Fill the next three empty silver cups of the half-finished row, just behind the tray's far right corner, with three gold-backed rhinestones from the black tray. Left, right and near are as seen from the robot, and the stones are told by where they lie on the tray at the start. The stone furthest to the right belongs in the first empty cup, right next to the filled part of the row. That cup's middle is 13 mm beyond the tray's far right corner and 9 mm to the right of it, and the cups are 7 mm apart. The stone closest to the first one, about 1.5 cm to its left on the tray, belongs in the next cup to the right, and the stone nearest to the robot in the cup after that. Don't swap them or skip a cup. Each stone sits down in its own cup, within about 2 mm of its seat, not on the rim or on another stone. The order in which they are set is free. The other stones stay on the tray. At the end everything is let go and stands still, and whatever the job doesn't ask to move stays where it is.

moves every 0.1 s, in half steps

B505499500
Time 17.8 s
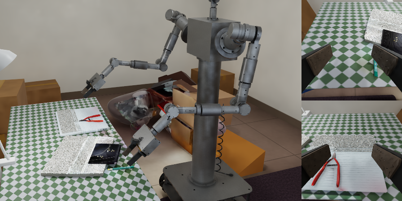C520 R385677760430566473465500594078e521641816 L469690572430567478469499595078e610644613 E500550

R502502507 B510497500
R502502507 B514496500
R501502504 B517495500
B518495500
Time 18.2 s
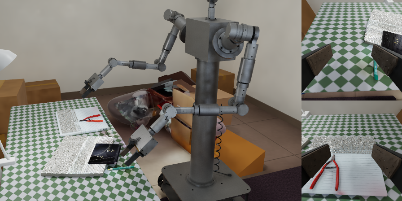C520 R382677760430566473465500594078e518641816 L466690572430567478469499595078e607644613 E500550

B518494500
B518494500
B518494500
B518494500
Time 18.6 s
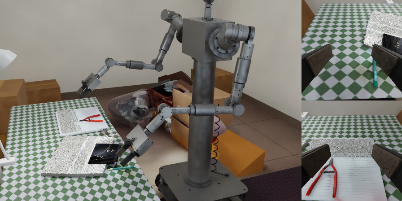C520 R377677760430566473465500594078e513641816 L461690571430567478469499595078e602644613 E500550

B518495500
B518495500
B518495500
B518494500
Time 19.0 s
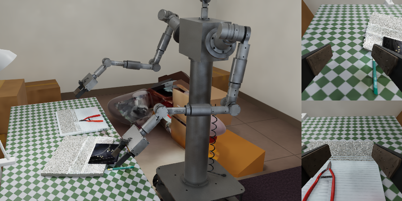C520 R372677759430566473465500594078e508641815 L455690571430567478469499595078e597644613 E500550

B518494500
B518494500
B518494500
B518494500
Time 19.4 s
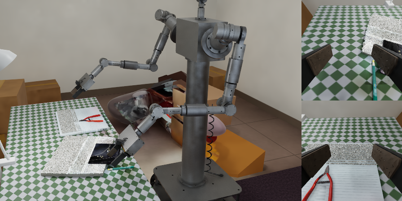C520 R367677759430566473465500594078e503641815 L450690571430567478469499595078e592644612 E500550

B518494500
B518494500
B517495500
B517495500
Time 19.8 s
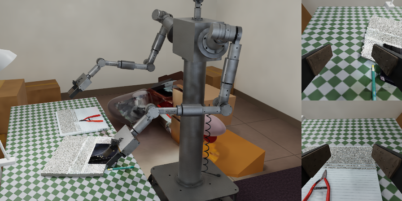C520 R362677759430566473465500594078e498641815 L445690571430567478469499595078e587644612 E500550

B517495500
B518494500
B518494500
B518494500
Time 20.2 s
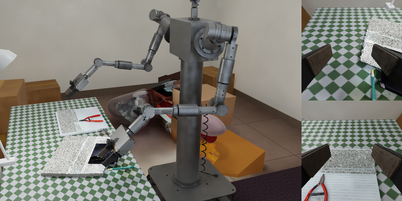C520 R357677759430566473465500594078e493641815 L441690570430567478469499595078e582644612 E500550

B518494500
B518494500
B518494500
B518494500
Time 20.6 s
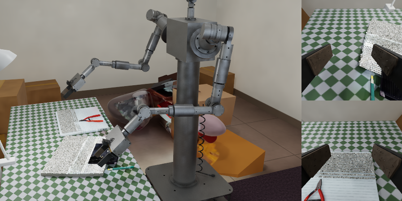C520 R352677759430566473465500594078e488641815 L436690570430567478469499595078e577644612 E500550

B518494500
B518495500
B518495500
B518495500
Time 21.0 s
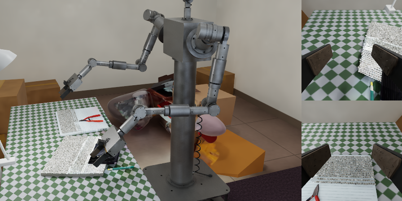C520 R347677758430566473465500594078e483641814 L431690570430567478469499595078e572644612 E500550

B518494500
B518494500
B518494500
B518494500
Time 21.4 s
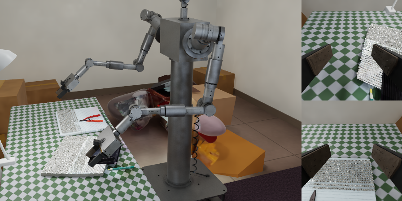C520 R342677758430566473465500594078e478641814 L426690570430567478469499595078e567644611 E500550

B518494500
B518494500
B518494500
B513496500
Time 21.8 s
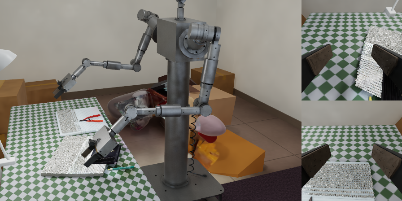C520 R338677758430566473465500594078e474641814 L421690570430567478469499595078e563644611 E500550

B508497500
hold
hold
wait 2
L507502517501504498500
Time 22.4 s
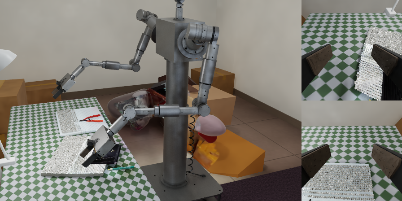C520 R336677758430566473465500594078e472641814 L420690570430567478469499595078e561643611 E500550

L511504536499508496500
L524508565500516494500
L533510594501524492500
L539514602501526490500
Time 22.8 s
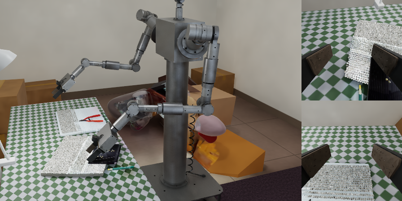C520 R336677758430566473465500594078e472641814 L424691581430570485479500598078e566643612 E500550

L537514601501526492500
L537512603499526491500
L538512604499524489500
L537512603501524490500
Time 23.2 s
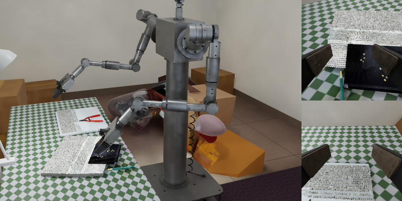C520 R336677758430566473465500594078e472641814 L432693606434575499500501600078e572642615 E500550

L537512601501526490500
L537512601499526491500
L537512603499526491500
L529510577501518492500
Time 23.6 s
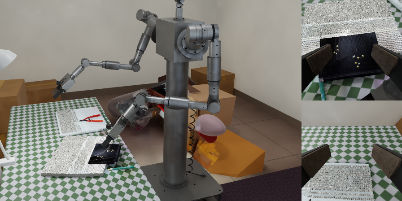C520 R336677758430566473465500594078e472641814 L438695625440579510517501598078e575642616 E500550

L519506551502512494500
L512506534501508498500
L507508522
L504508508
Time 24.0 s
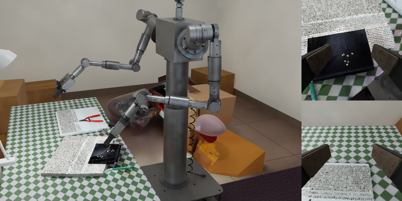C520 R336677758430566473465500594078e472641814 L441697633442580514523500597078e576642618 E500550

L501506504
L502504501
hold
hold
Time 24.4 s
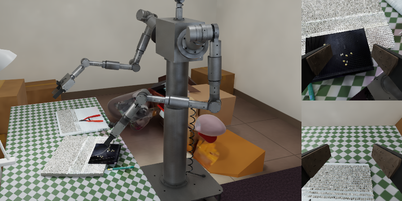C520 R336677758430566473465500594078e472641814 L441697634442580514523500597078e576642618 E500550

hold
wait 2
L497502501500510500460
L497504501500518500460
L498508499498530499460
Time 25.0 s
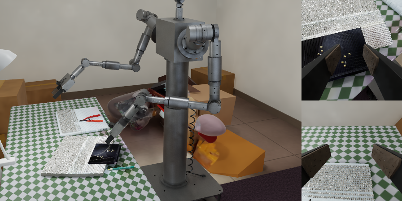C520 R336677758430566473465500594078e472641814 L441698635444581520533499594037e574641612 E500550

L497512501498542499469
L494512500500546500482
L494512500500546500494
L494512500500546500500
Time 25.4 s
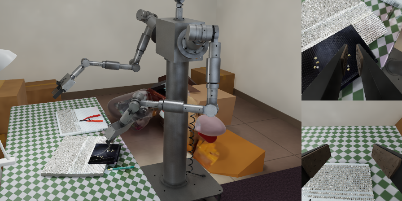C520 R336677758430566473465500594078e472641814 L441701636454580538563500578015e566638595 E500550

L494512500500546500500
L494510498500546500500
L496510501500546500500
L494506500500532500500
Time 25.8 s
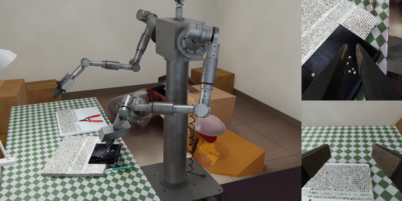C520 R336677758430566473465500594078e472641814 L440704636468580550585500553014e554634584 E500550

L494504500500520500500
L498506499500512500500
L498510499500506500500
L500510500
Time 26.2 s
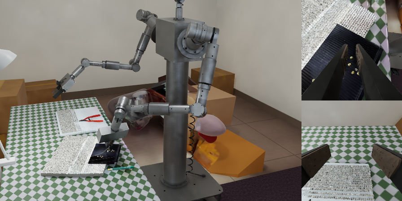C520 R336677758430566473465500594078e472641814 L440705636472580553589500546014e550633582 E500550

L500508500
hold
hold
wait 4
L501504498
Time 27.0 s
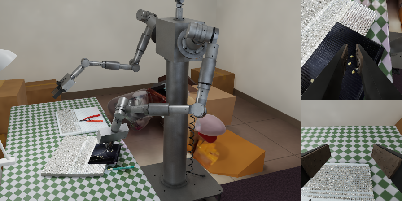C520 R336677758430566473465500594078e472641814 L440706636473581553589500546014e550633582 E500550

L501508496
L501508498
L500508500
L500504500
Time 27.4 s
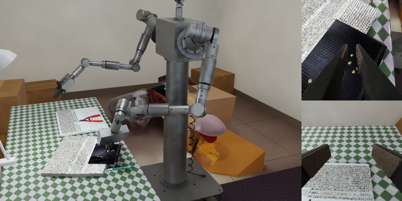C520 R336677758430566473465500594078e472641814 L440708635473581553589500546014e550633583 E500550

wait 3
L501500496
L504500493
L505500491
L502502494
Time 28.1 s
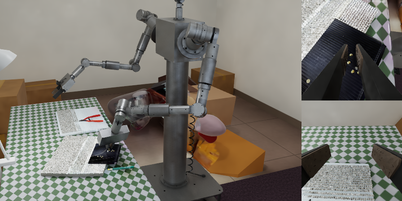C520 R336677758430566473465500594078e472641814 L441708635473580553589500545014e550633583 E500550

L501500498500500500495
L500500500500500500495
L500500500500500500495
L501500498500500500495
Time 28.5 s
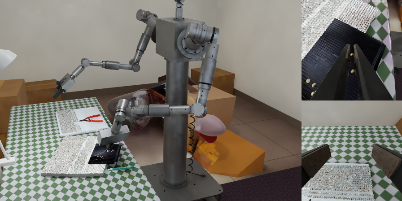C520 R336677758430566473465500594078e472641814 L441708635473580553589500545005e550633582 E500550

L500500500500500500495
hold
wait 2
L500500500500500500509
hold
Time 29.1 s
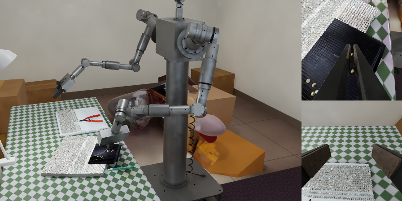C520 R336677758430566473465500594078e472641814 L441708635473580553589500545004e550633582 E500550

hold
hold
L500500500500500500514
L500500500500500500508
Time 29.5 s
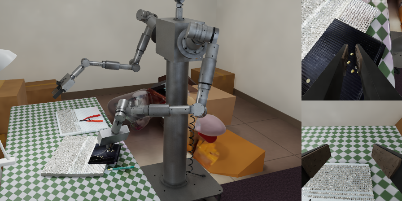C520 R336677758430566473465500594078e472641814 L441708635473580553589500545013e550633582 E500550

hold
hold
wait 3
L500496500
L500490500
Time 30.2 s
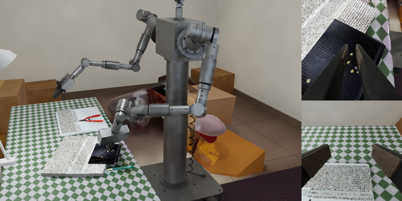C520 R336677758430566473465500594078e472641814 L441708635473580553589500545013e550633582 E500550

L500490500
L499492497
L501496498
hold
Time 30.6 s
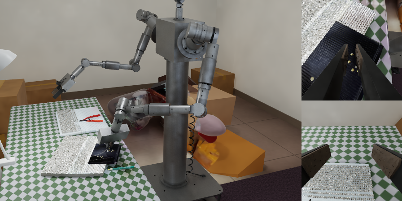C520 R336677758430566473465500594078e472641814 L441706635473580553589500545013e550633582 E500550

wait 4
L499502504
L496504505
L496506507
L498504506
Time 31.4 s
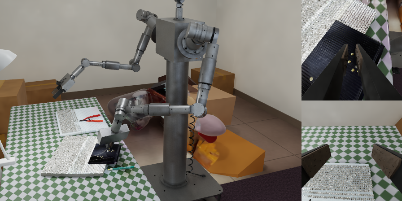C520 R336677758430566473465500594078e472641814 L441707635473581553589500545013e550633582 E500550

L499504504
L497506501
L500504500
hold
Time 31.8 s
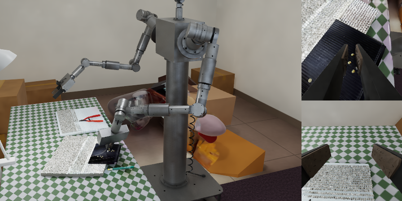C520 R336677758430566473465500594078e472641814 L440707635473581553589500546013e550633583 E500550

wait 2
L502502501
L506504502
L506502502
L504502501500500500495
L500500500500500500495
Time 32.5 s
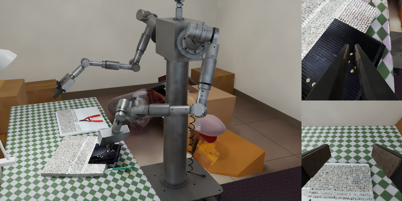C520 R336677758430566473465500594078e472641814 L441708635473581553589500546010e551633583 E500550

L500500500500500500495
L500500500500500500495
hold
hold
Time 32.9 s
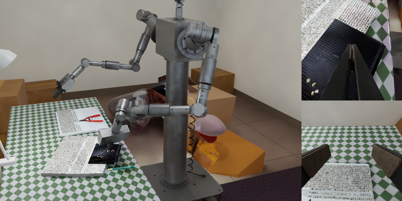C520 R336677758430566473465500594078e472641814 L441708635473580553589500546000e551633583 E500550

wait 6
L500496500
L500490500
L498492499500500500512
L496496499500500500512
L496498499500500500505
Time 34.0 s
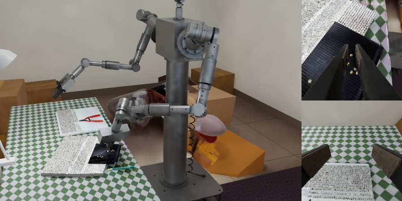C520 R336677758430566473465500594078e472641814 L441706636473580553589500545012e551633583 E500550

hold
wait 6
L499504504
L500506506
L501504504
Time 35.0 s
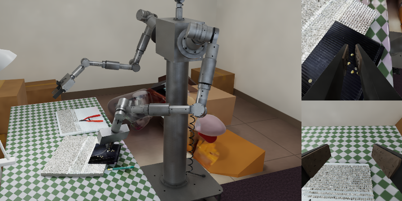C520 R336677758430566473465500594078e472641814 L440707636473580553589500546012e550633583 E500550

L499504502
L497506501
L500506500
hold
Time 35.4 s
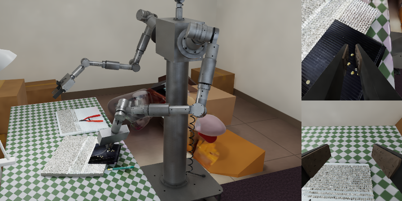C520 R336677758430566473465500594078e472641814 L440708636473580553589500546012e550633583 E500550

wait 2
L503500499
L506500496
L506500494
L504500495500500500495
L503500499500500500495
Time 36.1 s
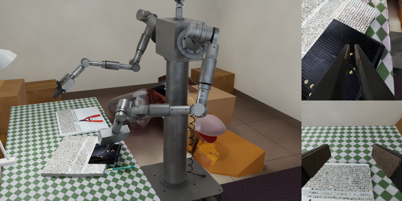C520 R336677758430566473465500594078e472641814 L441708636473580553589500546008e551633583 E500550

L500500500500500500495
L500500500500500500495
hold
hold
hold
L500500500500500500509
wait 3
L500496500
L500490500
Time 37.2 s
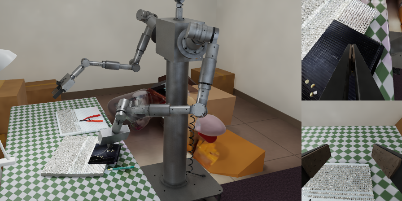C520 R336677758430566473465500594078e472641814 L441707636473580553589500545000e551633583 E500550

L497492503500500500514
L496498507500500500512
L496500507
L499500504
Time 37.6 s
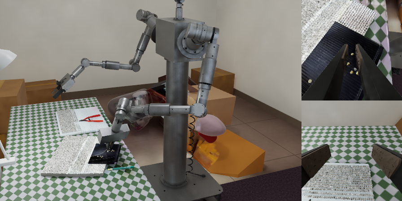C520 R336677758430566473465500594078e472641814 L441707636473580553589500546013e551633583 E500550

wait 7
L499502502
L498504506
L498506506
L499508502
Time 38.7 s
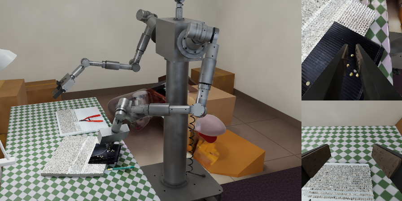C520 R336677758430566473465500594078e472641814 L441707637473580553589500546013e550634584 E500550

L500504500
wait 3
L500504500
L499506502
L499504502500500500495
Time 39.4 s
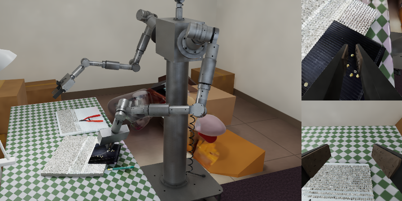C520 R336677758430566473465500594078e472641814 L440708637472580553589500546011e550634584 E500550

L500500500500500500495
L500500500500502500495
L500500500500502500495
hold
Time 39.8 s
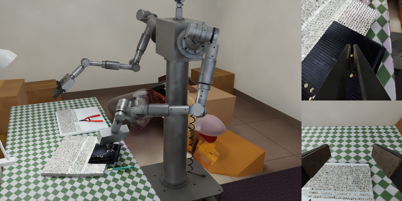C520 R336677758430566473465500594078e472641814 L440708637473580553589500546004e550634584 E500550

hold
hold
L500500500500500500509
hold
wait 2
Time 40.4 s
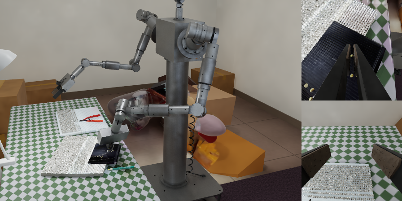C520 R336677758430566473465500594078e472641814 L440708637473580553589500546004e550634584 E500550

L502492501
L500482500
L483478513
L464476524
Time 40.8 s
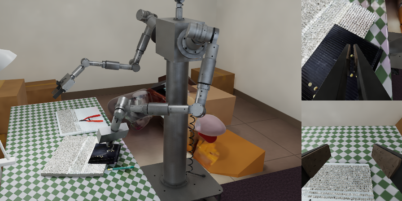C520 R336677758430566473465500594078e472641814 L439705638473581553589500546004e548634584 E500550

L450484536
L443494542
L455498533
L455496533
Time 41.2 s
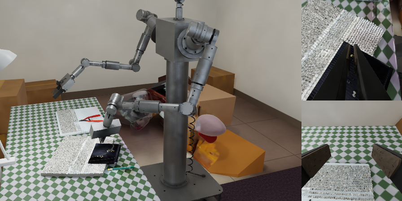C520 R336677758430566473465500594078e472641814 L429704646473580553589500545004e538634588 E500550

L455500533
L459500533
L472498520
L478500516
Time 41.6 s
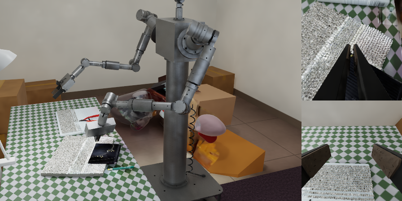C520 R336677758430566473465500594078e472641814 L422704651473580553589500545004e531633592 E500550

L480502516
L482502515
L483502511
L487502508
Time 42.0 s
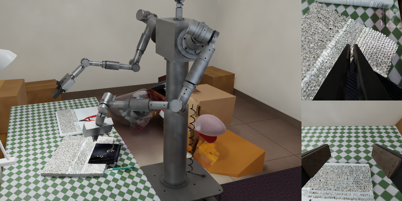C520 R336677758430566473465500594078e472641814 L418705653473580553589500545004e527633594 E500550

L491500508
L494504504
L495508502
L497508503
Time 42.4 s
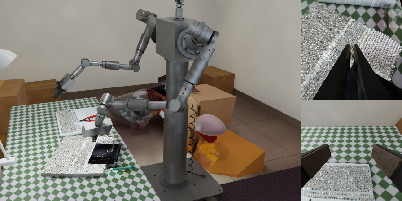C520 R336677758430566473465500594078e472641814 L417706654473581553589500546004e526633595 E500550

L496508505
L497506503
hold
hold
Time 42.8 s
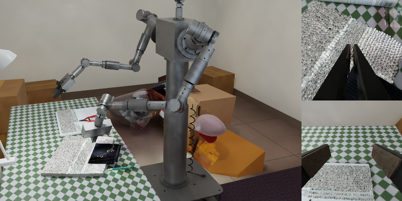C520 R336677758430566473465500594078e472641814 L417707654473580553589500546004e525633595 E500550

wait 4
L503502499
L505506498
L503508497
L501508496
L503510499
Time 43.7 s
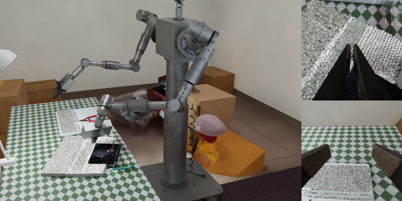C520 R336677758430566473465500594078e472641814 L417708654473580553589500545004e526633595 E500550

L502508501
hold
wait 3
L497498497
L496498492
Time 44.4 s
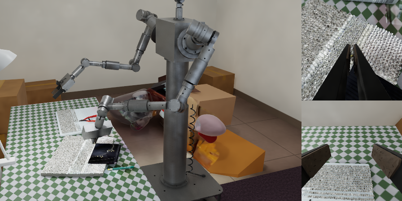C520 R336677758430566473465500594078e472641814 L417709654473580553589500545004e526633595 E500550

L496498492
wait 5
L499500497
hold
hold
hold
hold
L500500500500500500514
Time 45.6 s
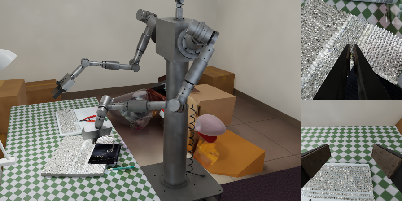C520 R336677758430566473465500594078e472641814 L417709654473580553589500545004e525633595 E500550

L500500500500500500508
hold
hold
hold
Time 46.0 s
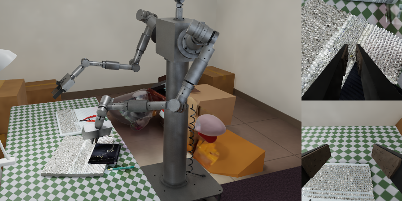C520 R336677758430566473465500594078e472641814 L417709654473580553589500545013e525633595 E500550

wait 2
L500494500
L500486500
L498484499
L500486500
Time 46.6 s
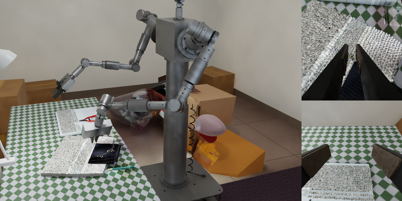C520 R336677758430566473465500594078e472641814 L417707654474580553589500545013e526633594 E500550

L513482487
L527478476500502500500
L555488451501506498500
L573498434501508498500
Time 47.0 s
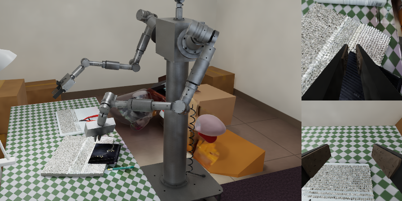C520 R336677758430566473465500594078e472641814 L423703649475580554591500542013e531633590 E500550

L580504426498506499500
L582504429498506499500
L563510445501506498500
L543512462
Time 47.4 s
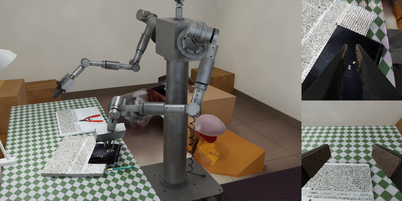C520 R336677758430566473465500594078e472641814 L439704634478581555593500538013e545632582 E500550

L522512480
L511512491
L505510498
L503508499
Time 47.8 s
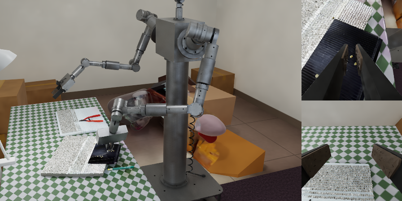C520 R336677758430566473465500594078e472641814 L441706632478581555593500537013e547632582 E500550

L500504500
hold
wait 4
L497502501
L496506501
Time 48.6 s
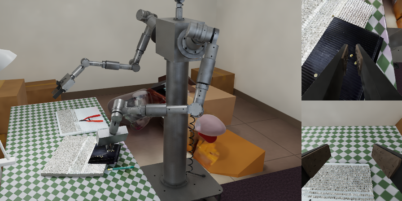C520 R336677758430566473465500594078e472641814 L441707632478581555593499537013e547632582 E500550

L498506499
L500506500
hold
hold
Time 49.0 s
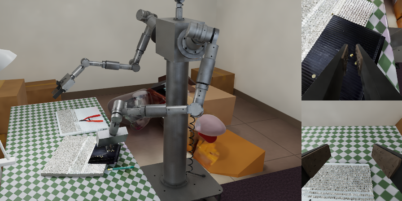C520 R336677758430566473465500594078e472641814 L441708632478581555593499538013e547633582 E500550

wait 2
L502502501
L504506499
L502506501
L502502501500502500495
L502500501500502500495
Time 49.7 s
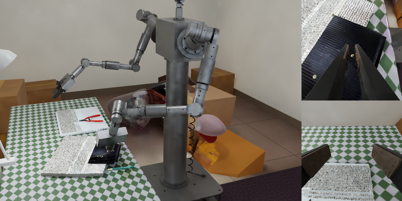C520 R336677758430566473465500594078e472641814 L441708632478580555593500537009e547633582 E500550

L500500500500500500495
L500502500500500500495
hold
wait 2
L500500500500500500509
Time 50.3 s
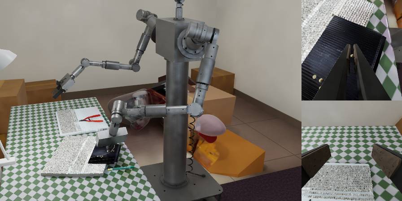C520 R336677758430566473465500594078e472641814 L441708632478580555593500537004e547633582 E500550

hold
hold
hold
L500490500
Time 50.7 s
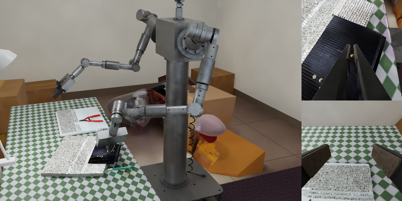C520 R336677758430566473465500594078e472641814 L441708632478580555593500537004e547633582 E500550

L500482500
L482480517500496500500
L465482534
L455488546500496500500
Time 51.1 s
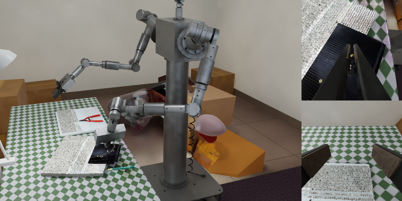C520 R336677757430566473465500594078e471641814 L437705636477581555592499540004e544633584 E500550

L450494553499494502500
L454498548
L454500548500498500500
L455500546500496500500
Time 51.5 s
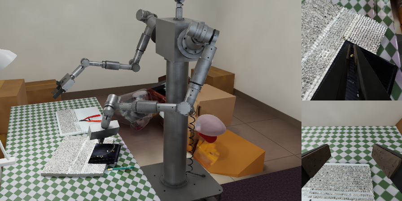C520 R336677757430566473465500594078e471641814 L428705644475581554591500542004e536634589 E500550

L460498543
L473500529
L478500522500498500500
L480502521
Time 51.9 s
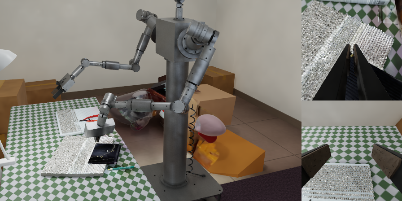C520 R336677757430566473465500594078e471641814 L421705651474581553590500544004e530634593 E500550

L483502519500496500500
L486502516
L489502513
L490502509
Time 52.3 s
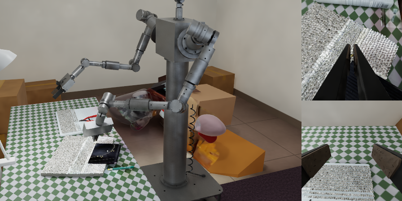C520 R336677757430566473465500594078e471641814 L419706654473581553589500545004e527634596 E500550

L494504506
L494508504
L497510503
L497508503
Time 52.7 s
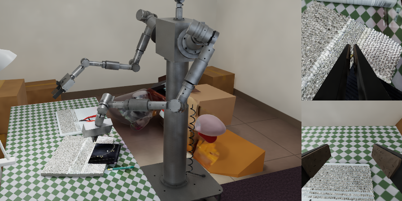C520 R336677757430566473465500594078e471641814 L418707655473581553589500545004e526634597 E500550

L497504503
hold
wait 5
L502504501
L501506503
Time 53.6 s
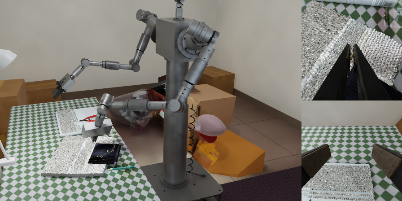C520 R336677757430566473465500594078e471641814 L417708655473581553589500545004e526634597 E500550

L501508503
L500508500
L500504500
hold
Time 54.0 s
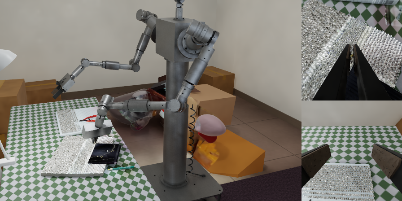C520 R336677757430566473465500594078e471641814 L417709655473581553589500545004e526634598 E500550

hold
hold
L501502498500500500514
L500500500500500500508
hold
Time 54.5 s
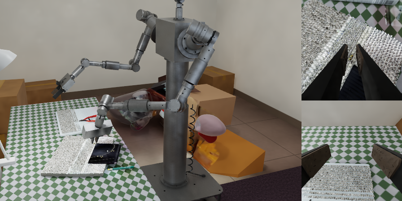C520 R336677757430566473465500594078e471641814 L417709655473581553589500545014e526634598 E500550

hold
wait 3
L500494500
L500488500
L501484498
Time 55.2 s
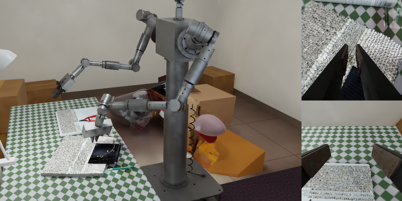C520 R336677757430566473465500594078e471641814 L417708656473580553589500545013e526634598 E500550

L500484500
L511482487500490500500
L523476476500482500500
L549490456500468500500
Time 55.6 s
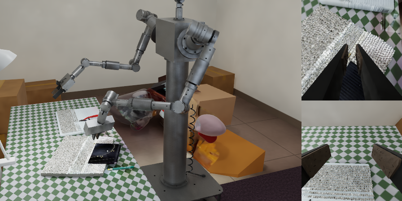C520 R336677758430566473465500594078e472641814 L419703655470580551586500551013e531635596 E500550

L566500438500456500500
L577508429501454498500
L577508429501454498500
L576506431500452500500
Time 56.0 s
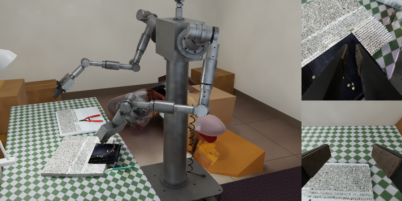C520 R336677758430566473465500594078e472641814 L434703639453581536561500579013e559639597 E500550

L576506431500452500500
L559510450501464498500
L541514467501476498500
L523514482500488500500
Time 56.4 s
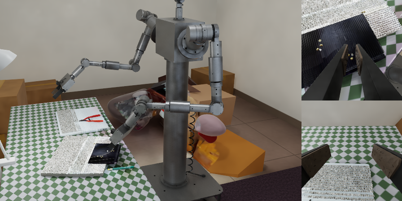C520 R336677758430566473465500594078e472641814 L445705629446581525541500591013e576640605 E500550

L514514490500494500500
L506510494
L503508499
L500504500
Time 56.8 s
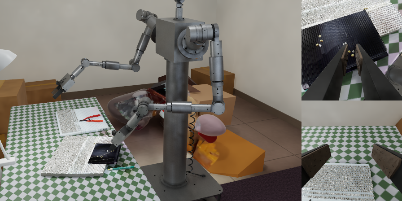C520 R336677758430566473465500594078e472641814 L446706628446581524540500592013e578640606 E500550

hold
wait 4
L499504502
L500506506
L500506506
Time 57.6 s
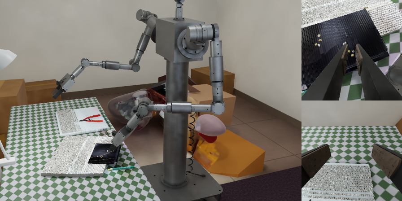C520 R336677758430566473465500594078e472641814 L446707629446581524539500592013e578640606 E500550

L501506503
L500508500
L500504500
hold
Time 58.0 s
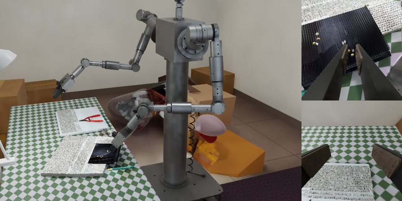C520 R336677758430566473465500594078e472641814 L446708628446581523539500592013e578640607 E500550

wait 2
L499502502
L497502501
L497500501500500500495
L499500502500500500495
L500500500500500500495
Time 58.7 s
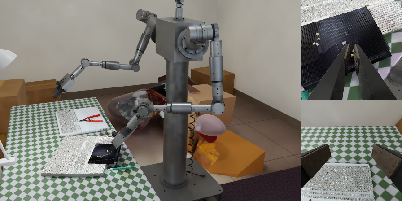C520 R336677758430566473465500594078e472641814 L446708629446581523539500592006e578640607 E500550

L500500500500500500495
hold
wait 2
L500500500500500500509
hold
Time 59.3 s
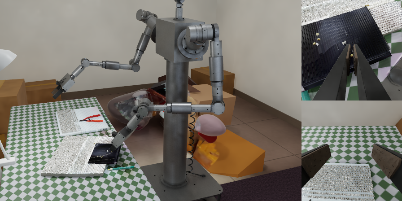C520 R336677758430566473465500594078e472641814 L446708629445581523539500592004e578640607 E500550

hold
hold
L500492500
L500482500
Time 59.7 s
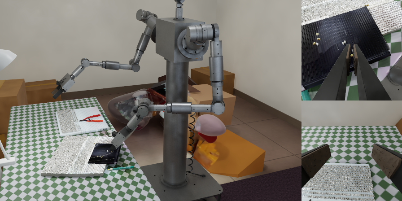C520 R336677758430566473465500594078e472641814 L446708629446581523539500592004e578640607 E500550

L484480516500516500500
L468484531500532500500
L452488541500534500500
L448494546500530500500
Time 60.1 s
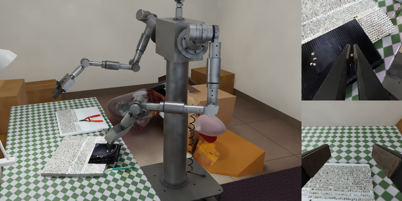C520 R335677757430566473465500593078e471641814 L439705636452581534556499583004e567640599 E500550

L455496539499524502500
L455496539499524502500
L452498547500528500500
L457496538500524500500
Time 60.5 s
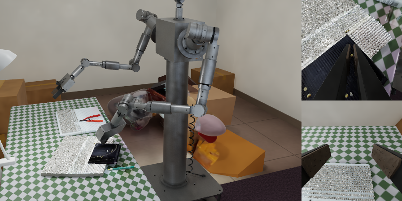C520 R335677757430566473465500593078e471641814 L430704645459580543571499570004e551639596 E500550

L457496538499522502500
L457500538499522502500
L460498535500520500500
L473498524500514500500
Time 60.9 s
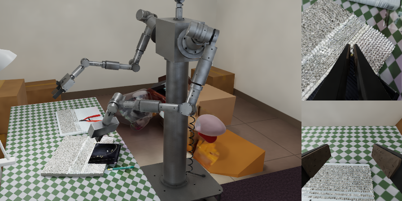C520 R335677757430566473465500594078e471641814 L423705651465581548581500559004e538637595 E500550

L478500520500516500500
L481500519500518500500
L481500517500516500500
L485500514502512501500
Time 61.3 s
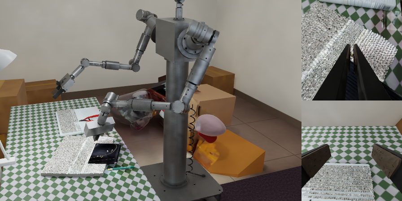C520 R335677757430566473465500593078e471641814 L420705655470581551586500550004e530635595 E500550

L488500511500510500500
L493500508500506500500
L494502504
L494506504
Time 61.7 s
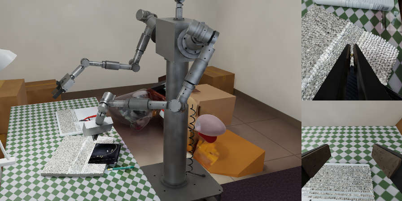C520 R335677757430566473465500593078e471641814 L418706657473581553589500546004e527633596 E500550

L497510503
L496508505
L497506503
hold
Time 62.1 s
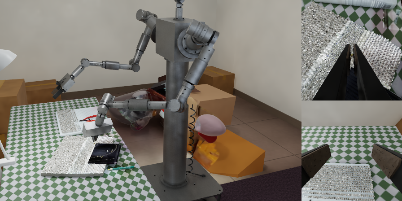C520 R335677757430566473465500593078e471641814 L417708657473581553589499546004e526634597 E500550

hold
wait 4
L499502497
L497506497
L497508497
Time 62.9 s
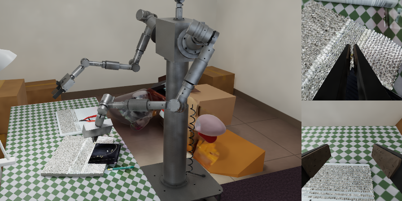C520 R335677757430566473465500593078e471641814 L417709657473581553589500546004e526633597 E500550

L499506497
hold
hold
hold
hold
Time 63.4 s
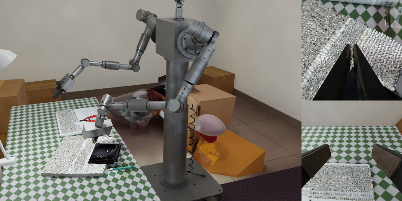C520 R335677757430566473465500593078e471641814 L417709657473581553589500546004e525633597 E500550

L500500500500500500514
L500500500500500500508
hold
hold
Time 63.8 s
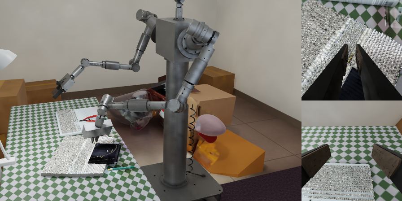C520 R335677757430566473465500593078e471641814 L417709657473581553589500546013e525633597 E500550

hold
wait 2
L500492500
L500484500
L503466492500500500540
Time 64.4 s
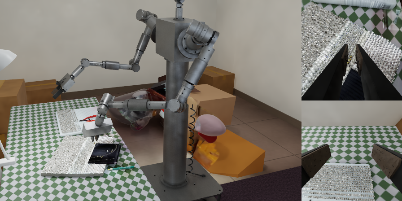C520 R335677757430566473465500593078e471641814 L418707658474580553589499545022e526633597 E500550

L506452483500500500540
L506446477500500500540
L506446477500500500526
L503470486500500500513
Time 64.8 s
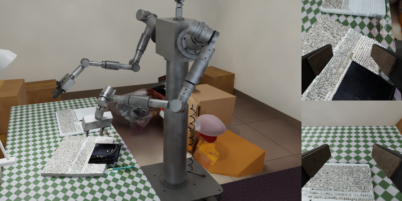C520 R335677757430566473465500594078e471641814 L418696654473580553589500545076e527632593 E500550

L502494494
hold
hold
hold
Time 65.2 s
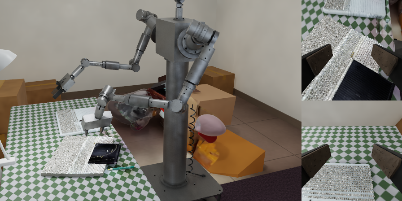C520 R335677757430566473465500594078e471641814 L418695653473580553589500545078e527632592 E500550

hold
hold
hold
hold
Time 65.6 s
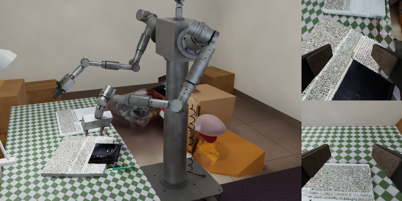C520 R335677757430566473465500594078e471641814 L418695653473580553589500545078e527632592 E500550

hold
hold
hold
hold
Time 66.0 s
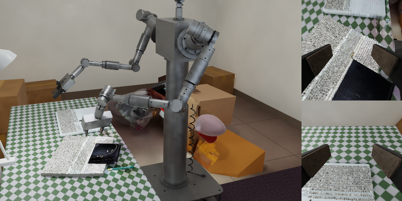C520 R335677757430566473465500594078e471641814 L418695653473580553589500545078e527632592 E500550

hold
hold
hold
hold
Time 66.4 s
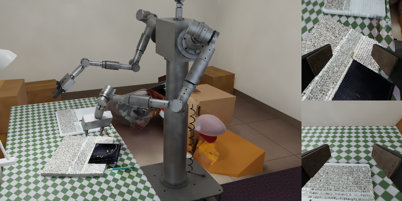C520 R335677757430566473465500594078e471641814 L418695653473580553589500545078e527632592 E500550

done
